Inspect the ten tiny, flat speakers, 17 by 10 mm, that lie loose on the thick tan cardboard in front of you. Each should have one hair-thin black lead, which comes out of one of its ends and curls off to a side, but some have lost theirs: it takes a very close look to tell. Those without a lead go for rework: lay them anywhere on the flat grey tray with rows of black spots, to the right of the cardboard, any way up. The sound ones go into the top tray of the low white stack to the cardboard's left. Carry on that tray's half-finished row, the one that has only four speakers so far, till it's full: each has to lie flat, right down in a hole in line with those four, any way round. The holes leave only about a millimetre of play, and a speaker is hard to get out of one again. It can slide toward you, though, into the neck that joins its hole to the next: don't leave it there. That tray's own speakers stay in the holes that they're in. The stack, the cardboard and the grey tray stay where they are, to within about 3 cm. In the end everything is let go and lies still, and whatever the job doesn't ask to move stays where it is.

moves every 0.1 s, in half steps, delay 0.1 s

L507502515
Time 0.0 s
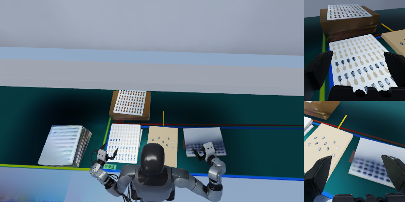C559 R579737313472560575594502534082e587734250 L440759319537526589592500462082e454769255

L513504531499502502500
L544510557493514510500
L570516575488524518500e460490533
L606524572480540530500e445480542
L631532560473554535500
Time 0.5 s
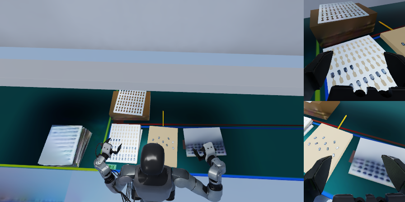C559 R579737313472560575594502534082e587734250 L448761330543532584588505453082e450768262

L645536539471562538500
L642540522469562542500
L642542505466560542500
L642544495465560544500
L643550482461560546500
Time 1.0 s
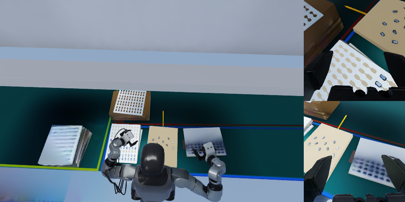C559 R579737313472560575594502534082e587734250 L484765339561563547548517414082e441757289

L641556475459560549500
L634560471460554548500
L630560466463550547500
L611548469470536537500
L593534484481524528500
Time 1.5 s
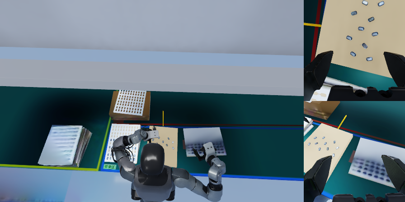C559 R579737313472560575594502534082e587734250 L514772334551586507505505400082e456744318

L560518497491510516500
L542504507500502507500
L520496514
L511490512e507480505
L504486515506498499500e498478503
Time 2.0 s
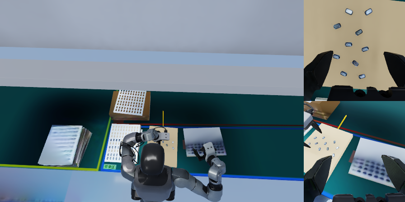C559 R579737313472560575594502534082e587734250 L525777332541591497498498400082e471740323

L507484505
L508486506
L507484507505500496500
L505488506
L504492505
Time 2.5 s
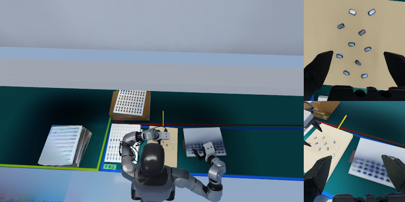C559 R579737313472560575594502534082e587734250 L525776333542591497497498400082e471738323

L502494501
hold
hold
hold
hold
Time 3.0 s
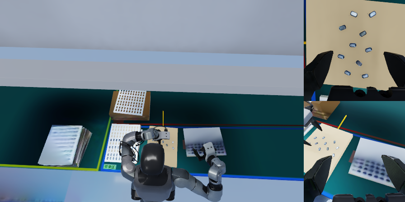C559 R579737313472560575594502534082e587734250 L526775333542591498497499400082e470738323

L488508497500494500460
L476514493500488500460
L445532484500476500460
L421542477500466500476
L422552466496466499488
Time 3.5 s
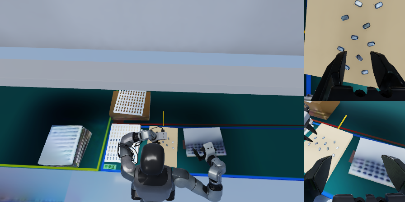C559 R579737313472560575594502534082e587734250 L519780333541591505509501400034e466742321

L436548466497472498500
L460536480499482497500e448514469
L480526491501490498500e462494481
L497516493
L502512489
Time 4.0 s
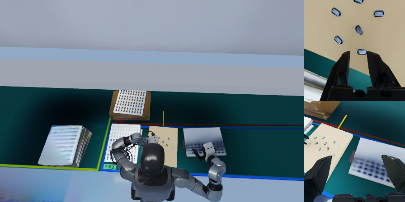C559 R579737313472560575594502534082e587734250 L507788329540591511526501404026e453747315

L498508496
L497506498
L497506498
L497506498
L497504498
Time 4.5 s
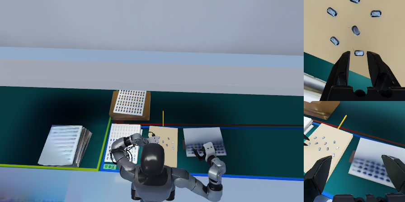C559 R579737313472560575594502534082e587734250 L508789328541591510526499403026e452747315

hold
hold
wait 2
L498506499
L496514499
L497516501
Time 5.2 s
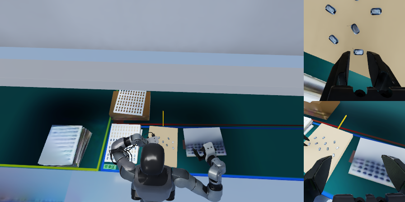C559 R579737313472560575594502534082e587734250 L507790327540591510526499403026e452747314

L499514502e490486500
L502508501e492484502
L501506498
L501506496
L498506496
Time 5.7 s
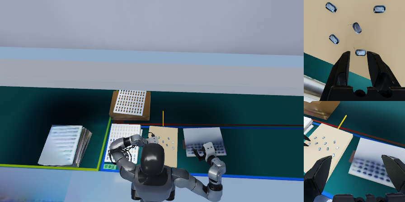C559 R579737313472560575594502534082e587734250 L507791328541590511526500403026e450746314

L498506496
L498506496
L499506494
L499506494
R500500500500500500460 L499504494497502501485
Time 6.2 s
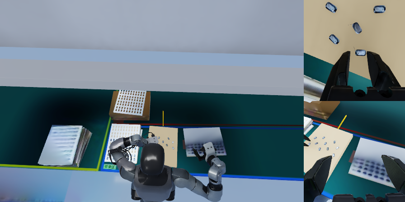C559 R579737313472560575594502534082e587734250 L507791328541590511526500403026e450745314

R500500500500500500460 L499504494497502501485
R499516504500500500460 L490492500499502502491
R499532509500500500477 L482480505
R485570521498500499490e485532483 L450466509502506501500
R471598531e480544484 L427456511499512497500e436434463
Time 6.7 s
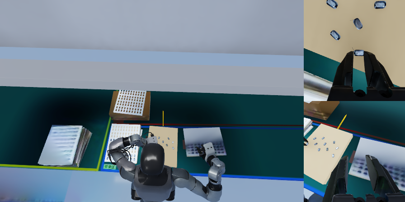C559 R580742315473559576595502531026e586738250 L503789327541591507524497403015e446741311

R435612542497490498500 L395458522504518498506e417422433
R412612551497484493500 L388466522502524497500
R386602550489474488500 L376480522502528497500
R375594545482468483500e521514582 L374486525502530497500
R363584537475458480500e529490617 L370496527503528499500
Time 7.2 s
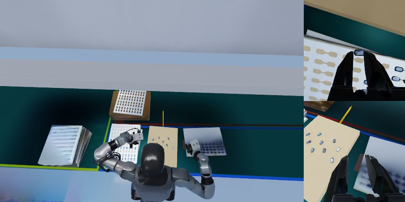C559 R565762326469561573592499539026e584747257 L479783332542590504514497401015e433729298

R359580529470454480500 L369500529503526499500
R355570527468452480500 L383508526503520499500
R356576515460448473500 L395512522504516501500
R361576509458446469500e422480670 L429516515503510502500
R369574507459446465500e398470648 L456518508502506501500
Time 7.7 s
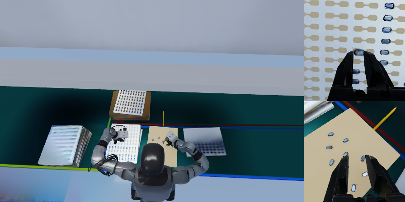C559 R528774337456578544567496574026e579746293 L453785337544590498497499400015e431728293

R396566506467456467500 L479512505
R416558510475466473500 L488506504
R455544513488482482500 L494500501
R471530514497490491500 L494500501
R486512510501494496500e489482512 L496500499
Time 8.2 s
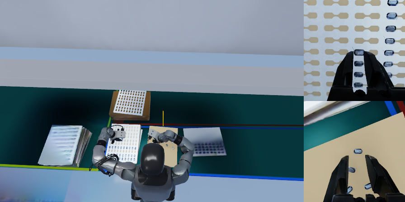C559 R510786338462591518548502588026e562741313 L451786338544590497495499400015e431730294

R487496508506496499500e493478510 L494500501
R491490506
R490490500 L496498502
R489486505
R491486506
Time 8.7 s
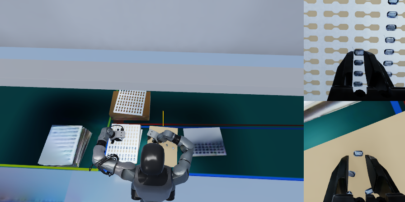C559 R510788339464592518547501588026e561740314 L451787338543590497496498400015e431730294

R492488504
R494492501
R496494502
R497496501
hold
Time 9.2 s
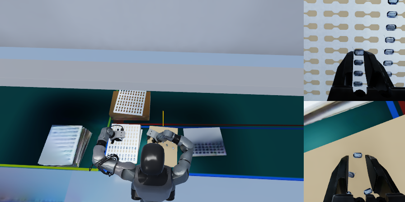C559 R509787339463591519546500589026e561739314 L451787338543590497496498400015e431730294

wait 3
R502506501 L501506498
R504510501 L501512498
R504516501 L501516498
R507520497 L502516497
R504522498e503496499 L502514497
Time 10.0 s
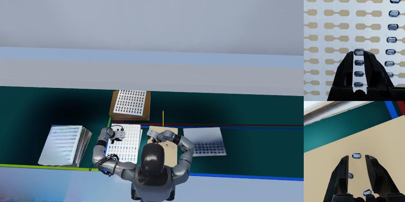C559 R509788339463591520546500589026e561740314 L451788338543590498497499400015e431730294

R503522499e503496499 L502510497
R502522497 L502508497
R501522496 L502506497
R501516498 L503504495
R503510499 L503504495
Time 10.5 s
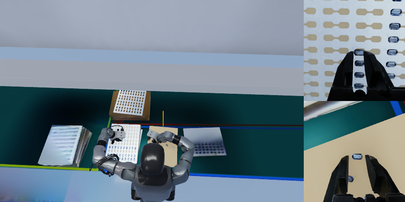C559 R509791339462590520546499589026e562740313 L450788338543590498497499400015e432731295

R504508498 L502504497
R504508498
R504508498
R505510496
R505508496
R504508498
R505508496497500498485 L500500500500500500514
R505508496497500498484 L500500500500500500511
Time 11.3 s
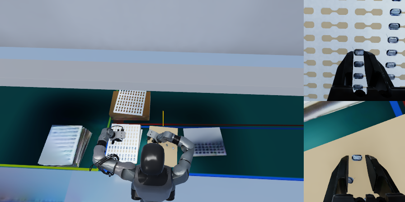C559 R509791340462590520546499589020e563739313 L451789338543590497496499400019e432731295

R516496494497500498491 L513490499500504500506
R526486491 L527480496500508500500
R563476485 L568472493500520500500
R587468482499502502500 L598472492502528501500
R614472479501502503506 L632478488502538501500
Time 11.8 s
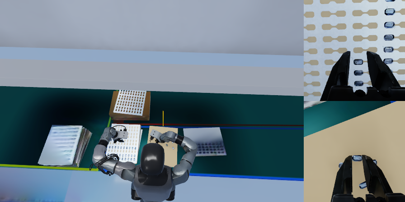C559 R518789339465592519548500588015e568737310 L458786337543590494489499401026e432730296

R619478475501498506500 L646486486501544503500
R628484476504498505500 L649492484501546503500
R625492477504496505500 L644498485499544504500
R627500478504496505500 L639508484501542506500e581544580
R629502482504496505500 L639512488501542506500e601540576
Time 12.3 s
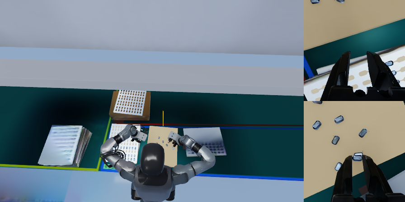C559 R552786332464591520551501586015e587726290 L496784333538589477451499413026e444736310

R636510486e516484438 L617516495504534505500
R638514486505500503500e509500458 L597518503505526503500
R624518496507500500500 L555526504502516504500
R609512507511500498500 L533524505503510502500
R573520504507500497500 L510512510504504501500
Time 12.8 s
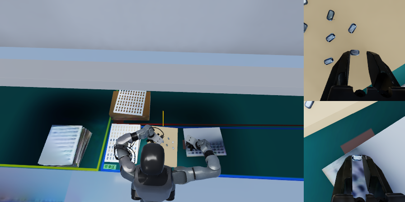C559 R578791329461590522552502586015e590724280 L516789331531590470434497425026e461742320

R548524497 L507502505
R526516494 L505496503
R519506494 L503496502e502488504
R513502495 L503496502e502488504
R511502495 L504494501
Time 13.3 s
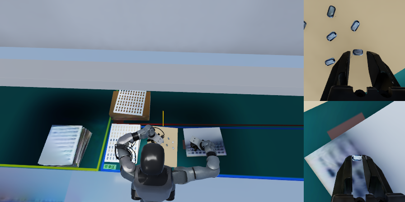C559 R583794329461589523551500586015e590728280 L516790331531591471433498425026e462743320

R511502495 L504496501
R509500494 L503496502
R509500497 L503496502
R507500497
hold
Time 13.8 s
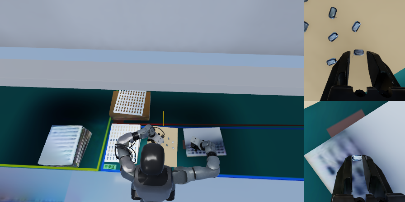C559 R584794329463590523552500585015e590728280 L516790332531590471433499426026e462742321

hold
hold
R500500500500502500514 L497504501
R500500500500502500511 L496508502
R500500500500500500505 L496512502
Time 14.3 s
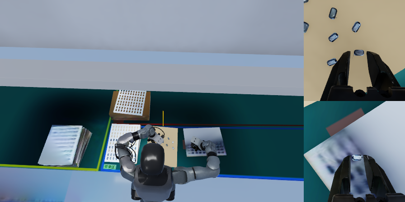C559 R585794329463590523552500585026e590728280 L517790332531590471433499426026e462742321

L496516502
L497512501
L498508499
L497504501
L497504501
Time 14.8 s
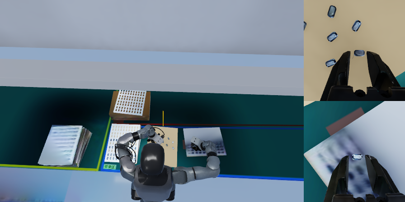C559 R585794329463590523552500585026e590727280 L516791332532590470433499426026e462742321

L497504501
L497504501
L497504501
L497504501
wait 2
L497502501501498503485
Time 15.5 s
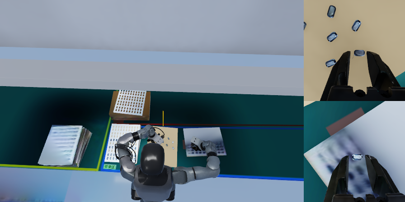C559 R585794329463590523552500585026e590727280 L516791332532590470433499426026e462742321

L498502499499498502485
R488488504 L491490499499496502491
R477478506 L484476499
R435470514500494500500 L447464503498484499500
R401466524500490500500 L422452505499474497500
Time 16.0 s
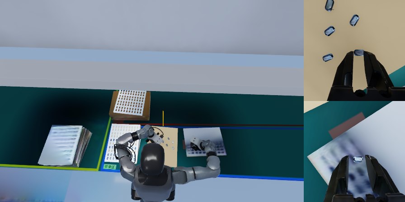C559 R582792329463590522552500585026e590726281 L513790332530591472435498424015e459741319

R370468530500486500500 L393456504501464496506
R359474529498486499500 L385464501499462494500
R353484528497484498500 L376474504500458493500
R355488527496484495500 L376480507501458491500
R363494527497486493500e447558592 L377488510503458492500
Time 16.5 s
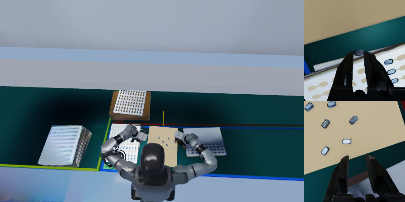C559 R548785338459589518539500592026e585729292 L481785334537591484467497406015e439734306

R368502526497488493500e427556593 L378494516503460492500
R391506532502492494500 L395502518503464492500
R414506538505494493500 L411508517505470493500
R450520527503498492500 L442510514503480495500
R473522518502500494500 L463512511502486497500
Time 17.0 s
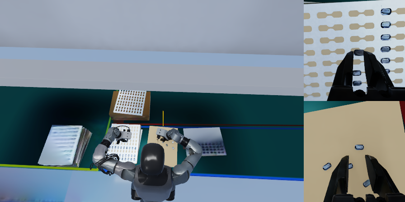C559 R523787341458590511530503596026e573738307 L460787336541591494490497400015e432730295

R492512512 L485506507502492497500
R496502509 L495502504
R497496508
R497496508
R495494507
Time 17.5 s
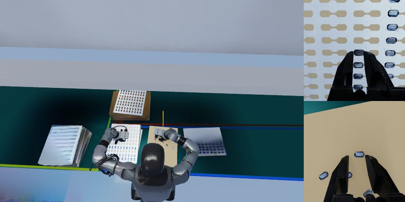C559 R521790342460591510531503595026e569740309 L457788337542591496494499400015e431730295

R495494507
R497494505
R497496505
R496496502
hold
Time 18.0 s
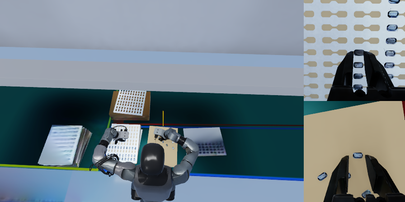C559 R521789343460591511530501595026e569740309 L456788337543590497495499400016e431730294

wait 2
R500502500502496501500 L498504499
R500506500 L498508499
R500510500 L500508500
R503518495 L500506500
R502514497 L502504501
R504510498
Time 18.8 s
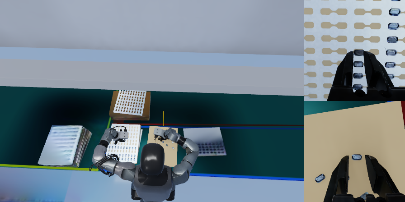C559 R520790344459591512528500596026e569740309 L456789337543590497496499400016e431730294

R504506498
R504506498
R504506498
R504506498
R504504498
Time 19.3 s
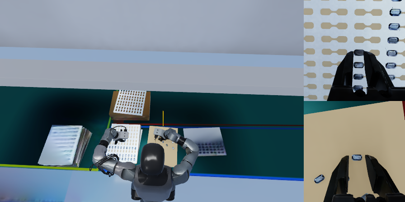C559 R520791344459591512528500596026e569740309 L456789337544590497496499400016e431731295

R501504498
R501504498
hold
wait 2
R501502498498498499485 L500498500500500500514
R501502498498498499485 L500498500500500500511
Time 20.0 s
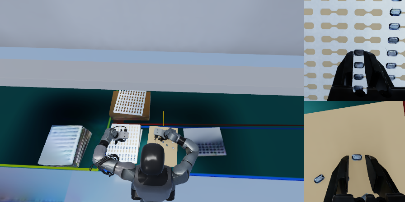C559 R520791344459591512528500596023e569740309 L456789338543590497496499400018e432730295

R512490496498500499492 L514490497500498500506
R522478496500502500500 L525480495500496500500
R562470491500508500500 L566474492499488497500
R586462491501510503500 L602474490502478494500
R614466489501512506506 L635480483500472493500
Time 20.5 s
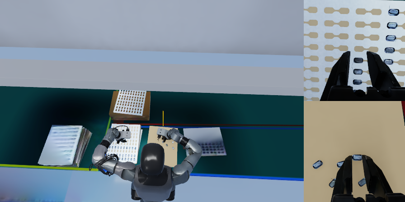C559 R533788342464592513534500594015e575737304 L466785337544590501501500400026e433730296

R620472488503512507500 L646486479497468493500
R626484489504512508500 L651492475496468495500
R627488495506512509500 L643498472497466498500
R634498500507514507500 L637502470496466499500e598598587
R637502502509514504500 L633504472496468499500e623600575
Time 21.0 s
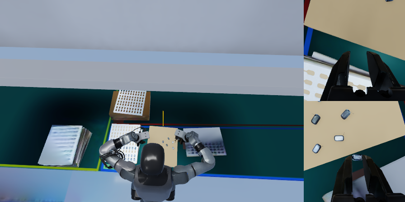C559 R564788338463592516546503589015e587731290 L502783334549586513525501403026e444738308

R619512504508512503500e506520477 L630506477497468501500
R605518506507510500500e498532492 L623508487499466502500
R571518510507508500500 L612516485498472499500
R546514510507504497500 L597526486498474499500
R521508505 L562526494500482500500
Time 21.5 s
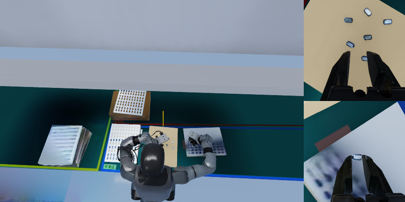C559 R582793338463591521552501585015e588734286 L528785330548585522543499410026e466751318

R512500503 L538524497500490500500
R506494502 L512514503
R503494502 L508506498
R503496502 L505500496
R503494502 L505498496
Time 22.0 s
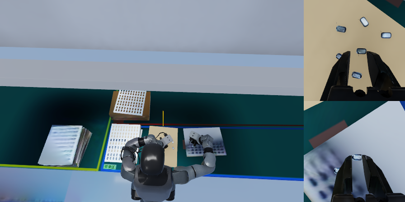C559 R584794338464591522552500586015e588736286 L534789330546585525550499413026e473753318

R503494502 L506498495
R502496501 L505498496
L503498495
L502498497
hold
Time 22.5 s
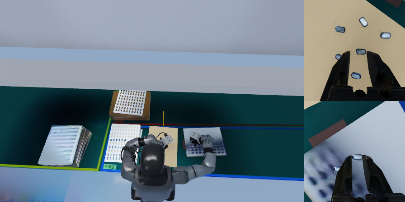C559 R584794338464591522552500585015e588735286 L535789330546585525549499413026e473754317

hold
hold
R500500500502500501514 L501504498
R500500500502500501511 L504510498
R499500502500500500505 L503514499
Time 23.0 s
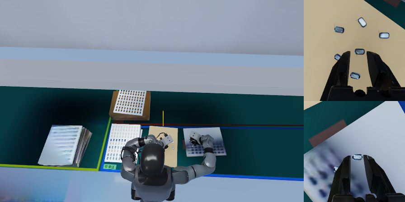C559 R584794338463590522552500585026e588735286 L535789329546585525549499413026e473754317

L502514501
L498510503e504514491
L499506502e506512492
L496504502
L496504502
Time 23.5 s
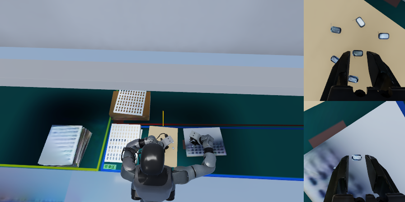C559 R584794338463590523552500585026e588735286 L536791329547585525549499413026e474756316

L496504502
L494504501
L496504502
L497502501
L497502501
L497502501
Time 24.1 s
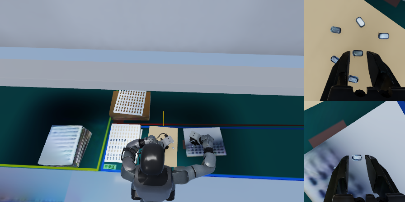C559 R584794338464590522552500585026e588735286 L536791329547585525548499413026e474756316

hold
L498502499500500500485
L498502499500500500485
R491490499500496500500 L488490504502502501491
R481478496500492500500 L478478507
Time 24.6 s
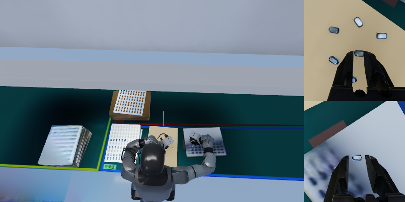C559 R584794338464591522552500585026e588735286 L536791329548585524548498412015e473756316

R443468488500476500500 L445464506500512500500
R408464483501464503500 L424454501496522495500
R373466476501450503500 L394454503499530494506
R359472472501444503500 L382460502497536493500
R353478467500440500500 L371470508502536494500
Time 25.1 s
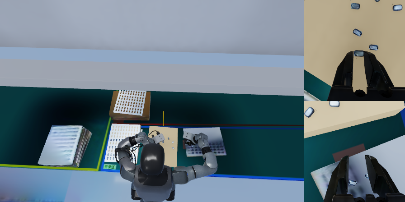C559 R568787335459590513531500595026e588731286 L517786331547586518539498408015e458750315

R357486465499440497500 L367474518506534495500
R358494463498440499500e472540551 L370476520509538494500
R363502462499440497500e460546562 L384484510506546492500
R388508472501450496500 L382494509503546492500
R410512479503460495500 L376500514505542493500
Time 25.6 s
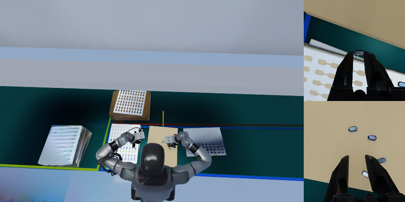C559 R535785328457590494485500599026e584737295 L484784334551586507518497402015e434736299

R446524483498476496500 L391504515506536495500
R470524487499484497500 L402508515505530496500
R491516496501494498500 L434512511504520498500
R496506499 L457514507503512499500
R496500502 L481508499502508501500
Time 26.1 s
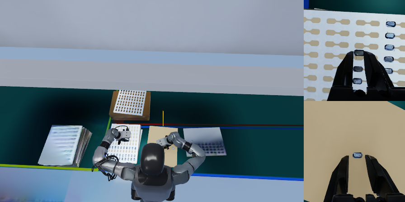C559 R525788325460591487470501595026e578741301 L463787337554584498498498400015e431734293

R496500499 L493500500
R496500499
R496500499 L500496500
L500496500
L500496500
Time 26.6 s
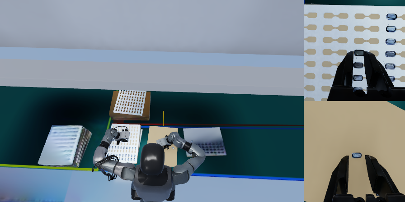C559 R525788325460591487470500595026e578741301 L462788337553585497496498400015e431735293

L502496501
L502496501
L502496501
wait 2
R502504501500498500500 L497504501
R503508499500496500500 L496508502
R504512501 L497508501
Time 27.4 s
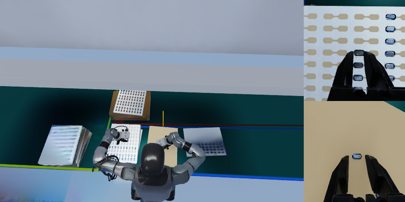C559 R525789325460591487468499595026e577741301 L462788337554584497496499400015e431735293

R504514501 L498508499
R503510502 L502506497
R503506502 L502504497
R502504501 L502504497
L499504497
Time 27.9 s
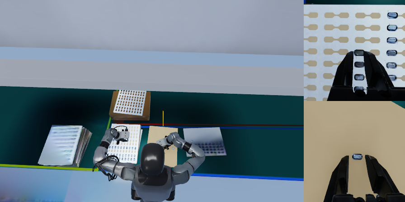C559 R525790325460591486467499594026e577742301 L461788338553584497496499400015e431735294

L499504497
R504502501
hold
hold
hold
R502500501498500499485 L500500500500500500514
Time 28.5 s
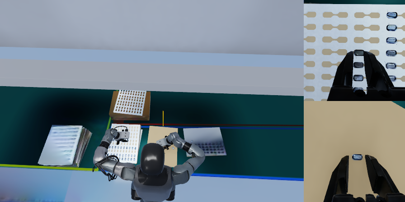C559 R525790325460591486467499594026e578741301 L462788337554584497496499400015e431735294

R502500501498500499485 L500500500500500500511
R513488502500504500492 L513490502500498500506
R523476501500508500500 L526482501
R564468502499526502500 L565474504499492502500
R591462502499536504500 L598472506499486504500
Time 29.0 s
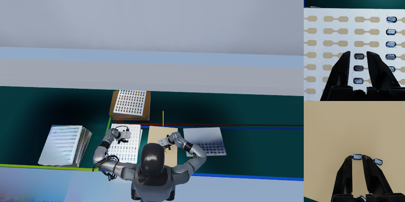C559 R530789326461591488473501596015e580739298 L464787337553585497497499400026e432735295

R621470503501548506506 L629478506498482506500
R627474509504550508500 L643490501495480507500
R636484513507554507500 L644498499493476510500
R639488520508556506500 L636504499494474513500e604558593
R641496521508556506500 L630508502494474515500e631558585
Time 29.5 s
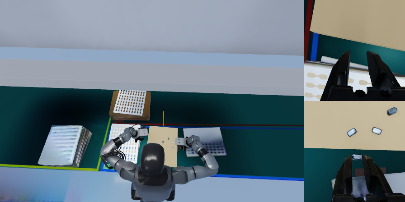C559 R561787325460592502512503599015e590730282 L496783340552586504508499400026e443740308

R644504523508556506500 L627506509497472515500
R632516520507550505500e501532491 L621506525501470516500
R615524516505544503500e498546503 L621514522500472514500
R578526507503528499500 L604520518499476512500
R551522503502516497500 L591526512499482509500
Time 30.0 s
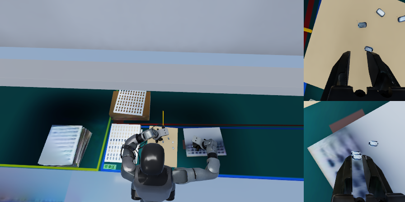C559 R590792329463590521551501586015e590733278 L531785341543590509526498403026e476749320

R522512500 L555526511501486506500
R510502500 L533520515504492505500
R503498499 L513510513505496503500
L508500506
L508492503506502499500
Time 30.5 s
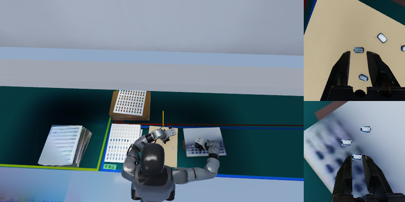C559 R592794329464590523553500585015e590735279 L538790342540591511533497406026e487748318

L506492502506504499500
L506492502
L507492500
L504494501
L503496502
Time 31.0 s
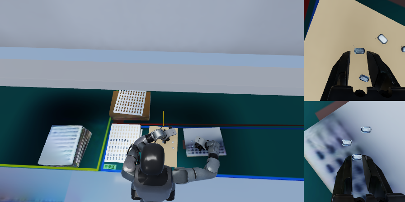C559 R592794329464590522553500585015e590735279 L539790342540591512532498405026e487748318

hold
hold
hold
hold
R502498501500500500514 L499504497500498500500
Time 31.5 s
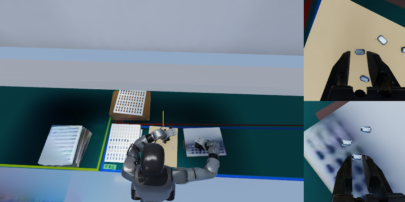C559 R592794329464590522553500585015e590735279 L539789342540591513531499405026e487748318

R500498500500500500511 L499508497500496500500
R501500498500500500505 L501510496
L499510497
L499508497
L501504498
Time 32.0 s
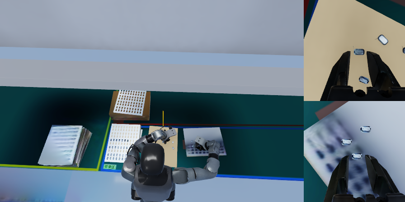C559 R592794329464590522553500585026e590735279 L539791342540591513533499406026e487749318

L498504499
L499504497
L499504497
L498504499
L498504499
L498504499
L499504497
L499502497499500502485
L498502499499500502485
R489488502500498500500 L488490499499500502491
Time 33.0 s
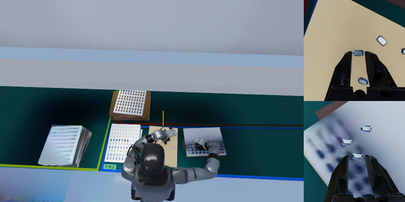C559 R592794329464590522553500585026e590734279 L540791341541590513532499405015e486749318

R478478504500494500500 L480478501
R436470509500486500500 L446466494499508502500
R401466514500478500500 L422456490499514497500
R364470514499472502500 L395458484501522496506
R349474515499468502500 L383468473498528496500
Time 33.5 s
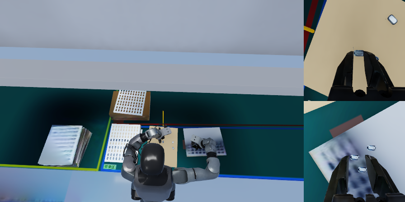C559 R581788330462591519544500590026e590731279 L526787344538591514532501405015e476747320

R345484510498466499500 L381476469497532493500
R348492510498466496500 L379484468496532495500
R355500507499468494500 L385490470497534493500
R361504509499468494500e451552583 L382494477499532494500
R383514507499472494500e445548576 L382500482500532493500
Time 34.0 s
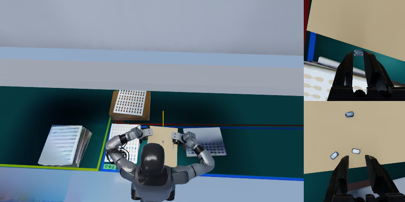C559 R545784334456589509519500598026e586735290 L494783340540591505516499401015e445736312

R404520509500478493500 L380502488502530494500
R444522508500486493500 L397506495503526495500
R469524506502494494500 L412508501505522496500
R491516506 L444510503504516498500
R493506507 L462512506504508498500
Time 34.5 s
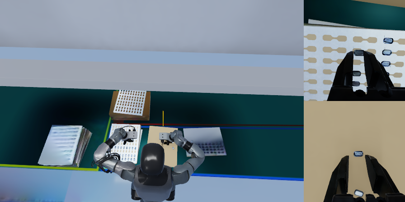C559 R529788335457590501506502600026e577742301 L470786336543590497498497400015e433730297

R497500505 L481506506
R497498505 L488500507
R495498504 L494494505
R495498504 L495496504
R497498505 L495496504
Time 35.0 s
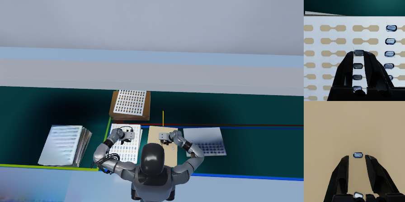C559 R529789335458591501506501600026e577743301 L468788336544590496494498400015e432730296

R496498502 L495496504
R496498502 L497496505
L498496503
L499496502
hold
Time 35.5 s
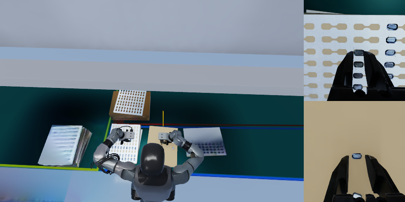C559 R528789336458591502506500600026e576743302 L467788337543590497495499400015e432730296

hold
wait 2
R501504498500496500500 L500504500
R504508498 L500508500
R504512498 L500510500
R506514499 L503508499
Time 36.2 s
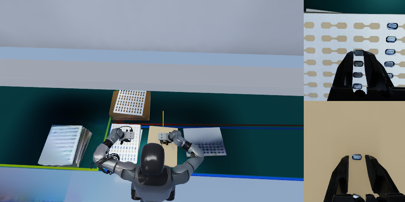C559 R528789335458591502503499600026e576743302 L467788337543590497496498400015e432730296

R504510501 L503504499
R503506499
R503504499
R503504499
R503504499
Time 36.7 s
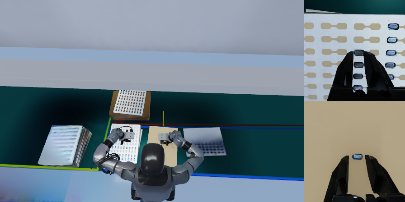C559 R528790335458591502503500600026e576744301 L467789337544590497496499400015e432731296

R503502499
hold
hold
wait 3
R501502498498500499485
R501502498498500499485 L501498503
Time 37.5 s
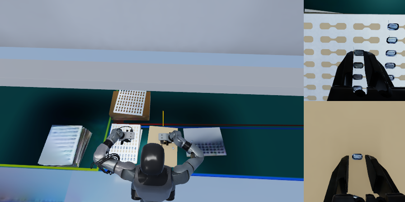C559 R528790335458591501503500600022e576744301 L467789337544590496495498400015e432731296

R502502501500500500492
hold
hold
hold
R502500501500500500506
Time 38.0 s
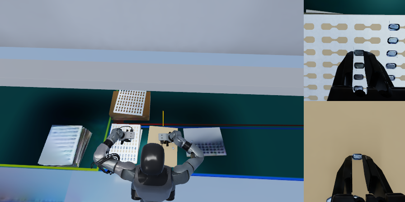C559 R528790335457590501502500600015e576744301 L467789337544590497495499400015e432731296

hold
L498500499
hold
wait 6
L500500500500500500514
L500500500500500500511
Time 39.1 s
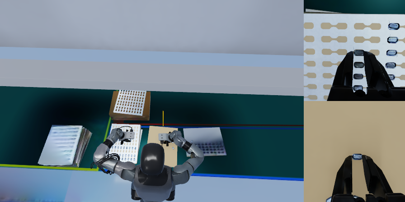C559 R528790335457590501502500600015e577743301 L467789337544590497495499400019e432731297

R512488501500504500500 L513490499500502500506
R521476502 L527480499
R559468502500514500500 L569474499502510501500
R583464499499518504500 L604476496500514500500
R613470502501524506500 L635482493499518502500
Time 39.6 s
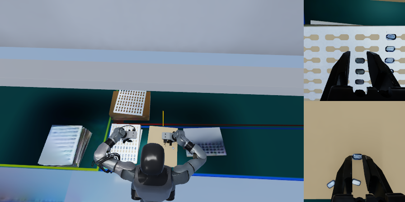C559 R538788336461592504511501599015e580741298 L474785337543590496492499400026e435731300

R621474508504526508500 L643488494498518503500
R630484512504530508500 L645494493499518504500
R634490514507530507500 L640500494500516507500
R635498515507530507500 L639504496501514506500e622532566
R640506516507532505500 L639506503501514506500e633526550
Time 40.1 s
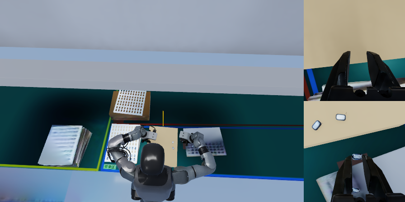C559 R572788336462592514538501593015e588735286 L512783334542590486472498404026e456738317

R622518513505528503500 L640510508502514504500
R606528507503522502500 L639508513505514503500
R568530503502512501500 L620520509504512505500
R541528497500506500500 L601524511505510503500
R517518492 L561524513505506503500
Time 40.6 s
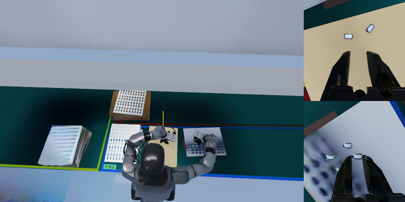C559 R592793339464590523553499585015e586739288 L543786333539590481461497408026e483741322

R505508496 L535522512505504503500
L513512509505504503500
R494500498 L509504504504504501500
R494498498 L503498502504504501500
R494498498 L506496499
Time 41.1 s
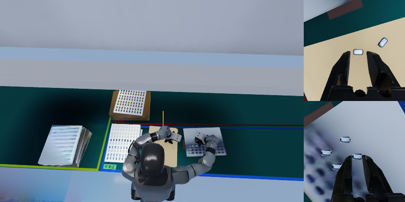C559 R593794339465591523553499585015e585740290 L547789334539590481460497408026e491741320

R496500499 L503496499
L503496499
L504498498
L504498498
hold
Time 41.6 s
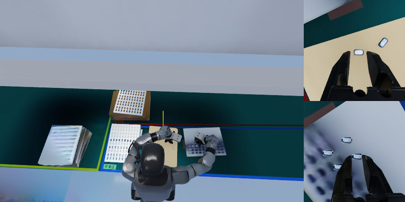C559 R593794338464591522552500585015e585740290 L547789335538590481459499409026e491741320

hold
hold
hold
R500500500500500500514 L496504502
R500500500500500500511 L495508504
R500500500500500500505 L496512502
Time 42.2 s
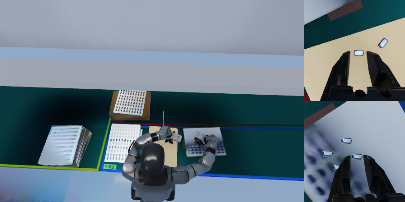C559 R592794338464591522552500585026e585740290 L547789335538591482458499409026e492741320

L496516502
L497512501
L500506500
hold
hold
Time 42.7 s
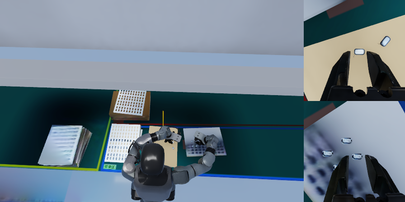C559 R592794338464591522552500585026e585740290 L547791335538591482459499409026e491741319

hold
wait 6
R500500500500500500515 L498502499500500500485
R500500500500500500515 L498502499500500500485
R501484498500500500508 L489490498500500500491
R502466497 L481478499
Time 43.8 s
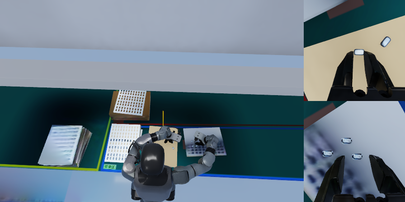C559 R593794338464591522552500585040e586739289 L547791335538591482459499409016e490741320

R506440492 L443466498497494501500
R508420488 L416456496498488499500
R505432489 L388458491498484496506
R501452491 L379464485498486496500
R498478496 L372472485498486496500
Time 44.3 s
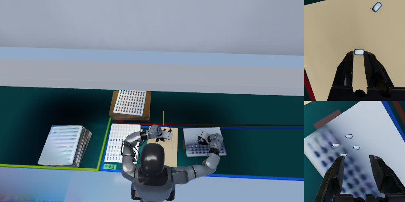C559 R595781336464591522552500585040e589732285 L524786337538591487471498404015e469740321

R501490498 L371476487501486496500
L371482489501486496500
Re502486501 L374484493502486494500e393494426
Re502486501 L377488496502486494500e408492418
L374492503506486495500
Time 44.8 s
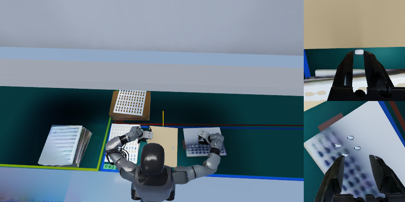C559 R595779336464590522552500586040e589731285 L491786335540591490488495401015e443738310

R501504498 L393494511509490494500
R503496502 L410500511506492495500
R503496502 L447502510505496493500
L467506509505496496500
L488500507503498495500
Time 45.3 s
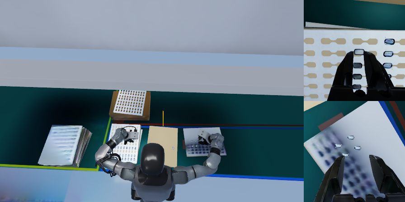C559 R595779336463591522552500586040e589730285 L472788336541591495495498400015e433736298

L494496505
L497492505
L498492503
L498492503
L498494503
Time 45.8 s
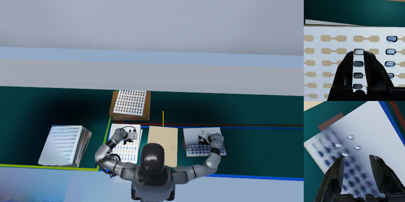C559 R595779336463590522552500585040e589730285 L472788336542591496495498400015e433736297

L499496502
hold
hold
hold
hold
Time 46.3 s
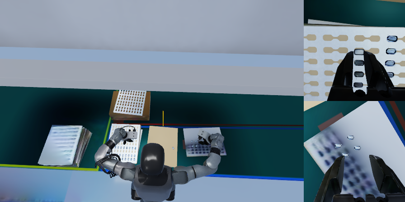C559 R595779336464590522552500585040e589730285 L472788337543590497496499400015e433736297

L500504500
L500508500
L500508500
L500508500
L500506500
L500504500
hold
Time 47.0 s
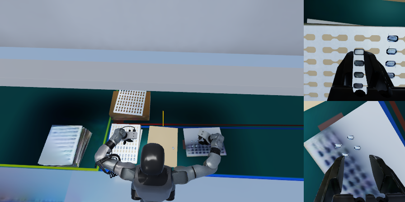C559 R595779336464590522552500585040e589730285 L472788337543590497496499400016e433736297

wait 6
L503500499
hold
hold
hold
hold
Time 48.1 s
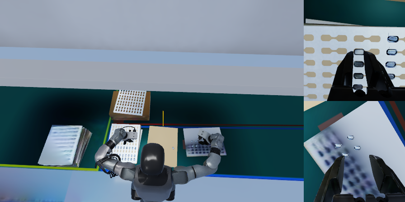C559 R595779336464590522552500585040e589730285 L472789337543590497496498400016e433736297

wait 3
L500498500500500500514
L500498500500500500511
L511490498500498500506
L522482496500496500500
L561476489501486498500
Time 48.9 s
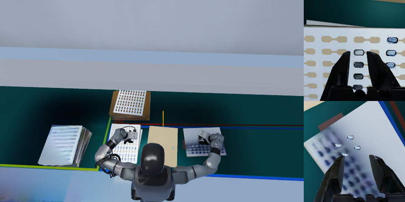C559 R595779336464590522552500585040e589730285 L473788337542591497496499400026e434737298

L595474482501480496500
L623480473499474494500
L630488470498468496500
L630496466497466498500
L624498468497464501500
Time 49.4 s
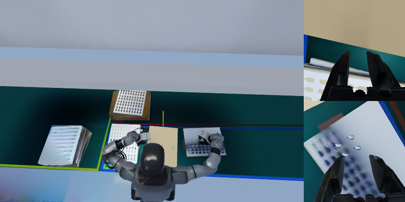C559 R595779336464590522552500585040e589730285 L499783333548587506512501401026e443743308

L616504468496466502500
L623506463493468500500
L643510457492470494500e603500530
L636518467494464498500
L613528473496468499500
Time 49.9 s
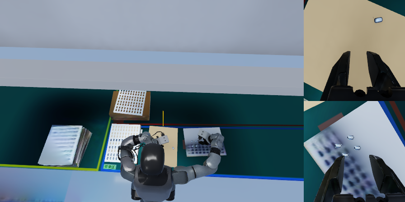C559 R595779336464590522552500585040e589730285 L530783327549585519534501406026e468750319

L594526480496474499500
L552524502502480501500
L532526503504488501500e536522476
L513518502502494501500e518518481
L507506500
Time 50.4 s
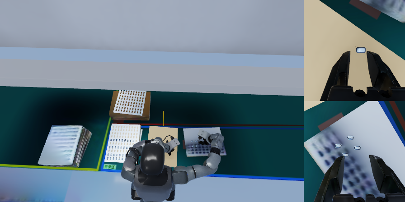C559 R595779336464590522552500585040e589730285 L546789323547585524547499412026e485756314

L502498504
L505496496
L505496496
L505496496
L503496495
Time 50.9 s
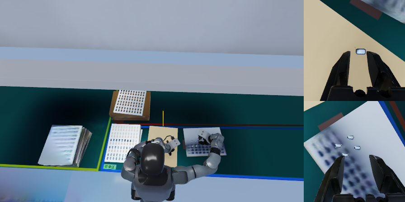C559 R595779336464590522552500585040e589730285 L546789324546585525548499413026e486757313

L502498497
hold
L503502495
L505506493501502498500
L503512495
L499514497
L498510499
L498506499
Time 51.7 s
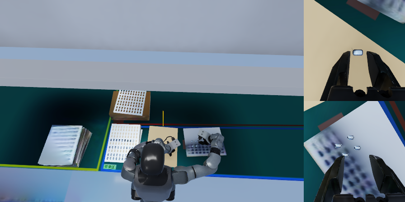C559 R595779336464590522552500585040e589730285 L547790323547585524547499412026e486758313

L497506501
L497506501
L497504501
hold
Le505506493
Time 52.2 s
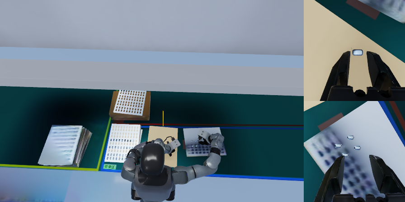C559 R595779336464590522552500585040e589730285 L547790323547585524547499412026e486758312

L499502502501500503485
L499502502501500503485e503500499
L489490505501502503491
L482478505
L452466506498512499500
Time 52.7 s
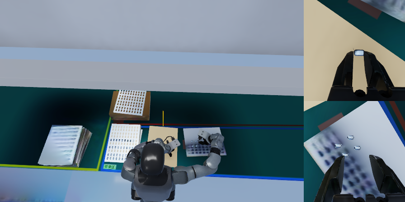C559 R595779336464590522552500585040e589730285 L545790324545586526548501412016e483758313

L429456507498522496500
L396458514499530494506
L387460510497536493500
L374470513499536494500e374466496
L370478520501536496500e358446480
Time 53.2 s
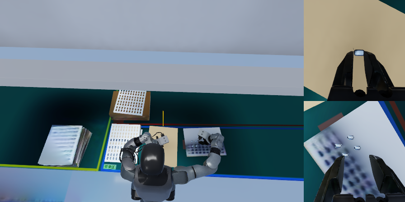C559 R595779336464590522552500585040e589730285 L521784327550586513530497405015e463752314

L370484527505534496500
L379486528506536492500
L381494525505542493500
L391502517503544492500
L402510523503536495500
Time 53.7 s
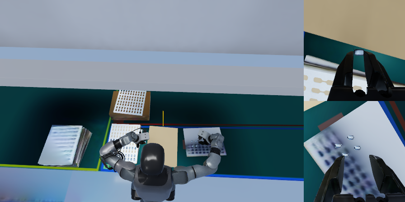C559 R595779336464590522552500585040e589730285 L490784333553585501508496400015e437738303

L414514523505528496500
L445514520507518497500
L460514516506510499500
L482506512504504501500
L492502509
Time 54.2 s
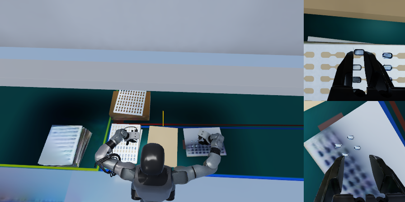C559 R595779336464590522552500585040e589730285 L478787336554584495495498400015e433735297

L498498506
L498496506
L498496506
L498496506
L498496506
L499498504
hold
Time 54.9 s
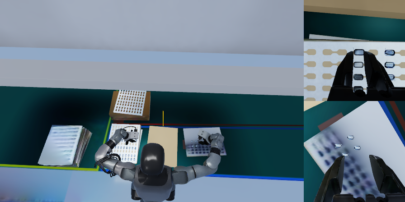C559 R595779336464590522552500585040e589730285 L477787336554584496495499400015e433736297

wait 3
L500504500
L500510500
L500510500
L498508499
L498504499
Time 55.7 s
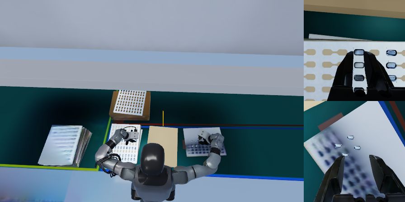C559 R595779336464590522552500585040e589730285 L477788337554584496495499400015e433736297

hold
hold
hold
hold
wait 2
L500498500500500500526
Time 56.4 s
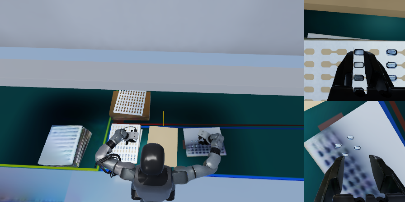C559 R595779336464590522552500585040e589730285 L477789336554584496495498400015e433736297

L500498500500500500526
L495484504502498501517
L490468500501500503500
L468446500499500512500
L453432502500500517500
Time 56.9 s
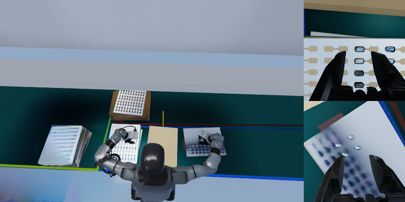C559 R595779336464590522552500585040e589730285 L475784337550586497494499400040e433734297

L453446502500498517500
L464466500500500514500
L481486499500500507500
L490492500
L494496501
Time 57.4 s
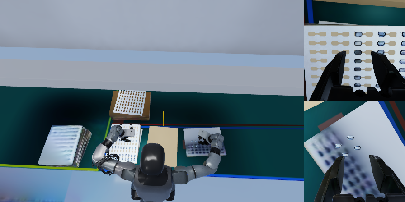C559 R595779336464590522552500585040e589730285 L468777337543590497495499400040e432729295

hold
hold
hold
hold
hold
hold
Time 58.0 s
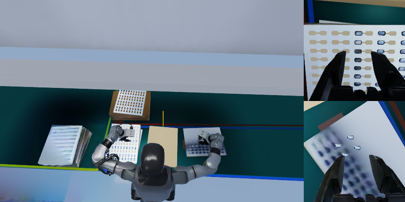C559 R595779336464590522552500585040e589730285 L468776337543590497495499400040e432728295

hold
hold
hold
hold
hold
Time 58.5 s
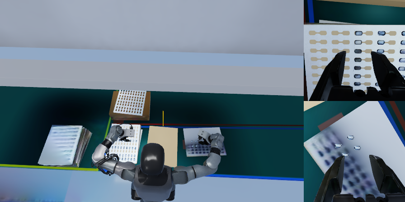C559 R595779336464590522552500585040e589730285 L468776337543590497495499400040e432728295

hold
hold
hold
hold
hold
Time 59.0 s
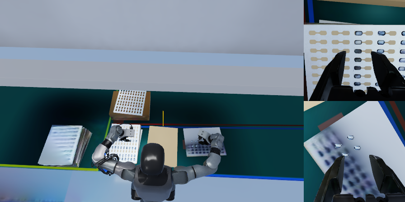C559 R595779336464590522552500585040e589730285 L468776337543590497495499400040e432728295

done
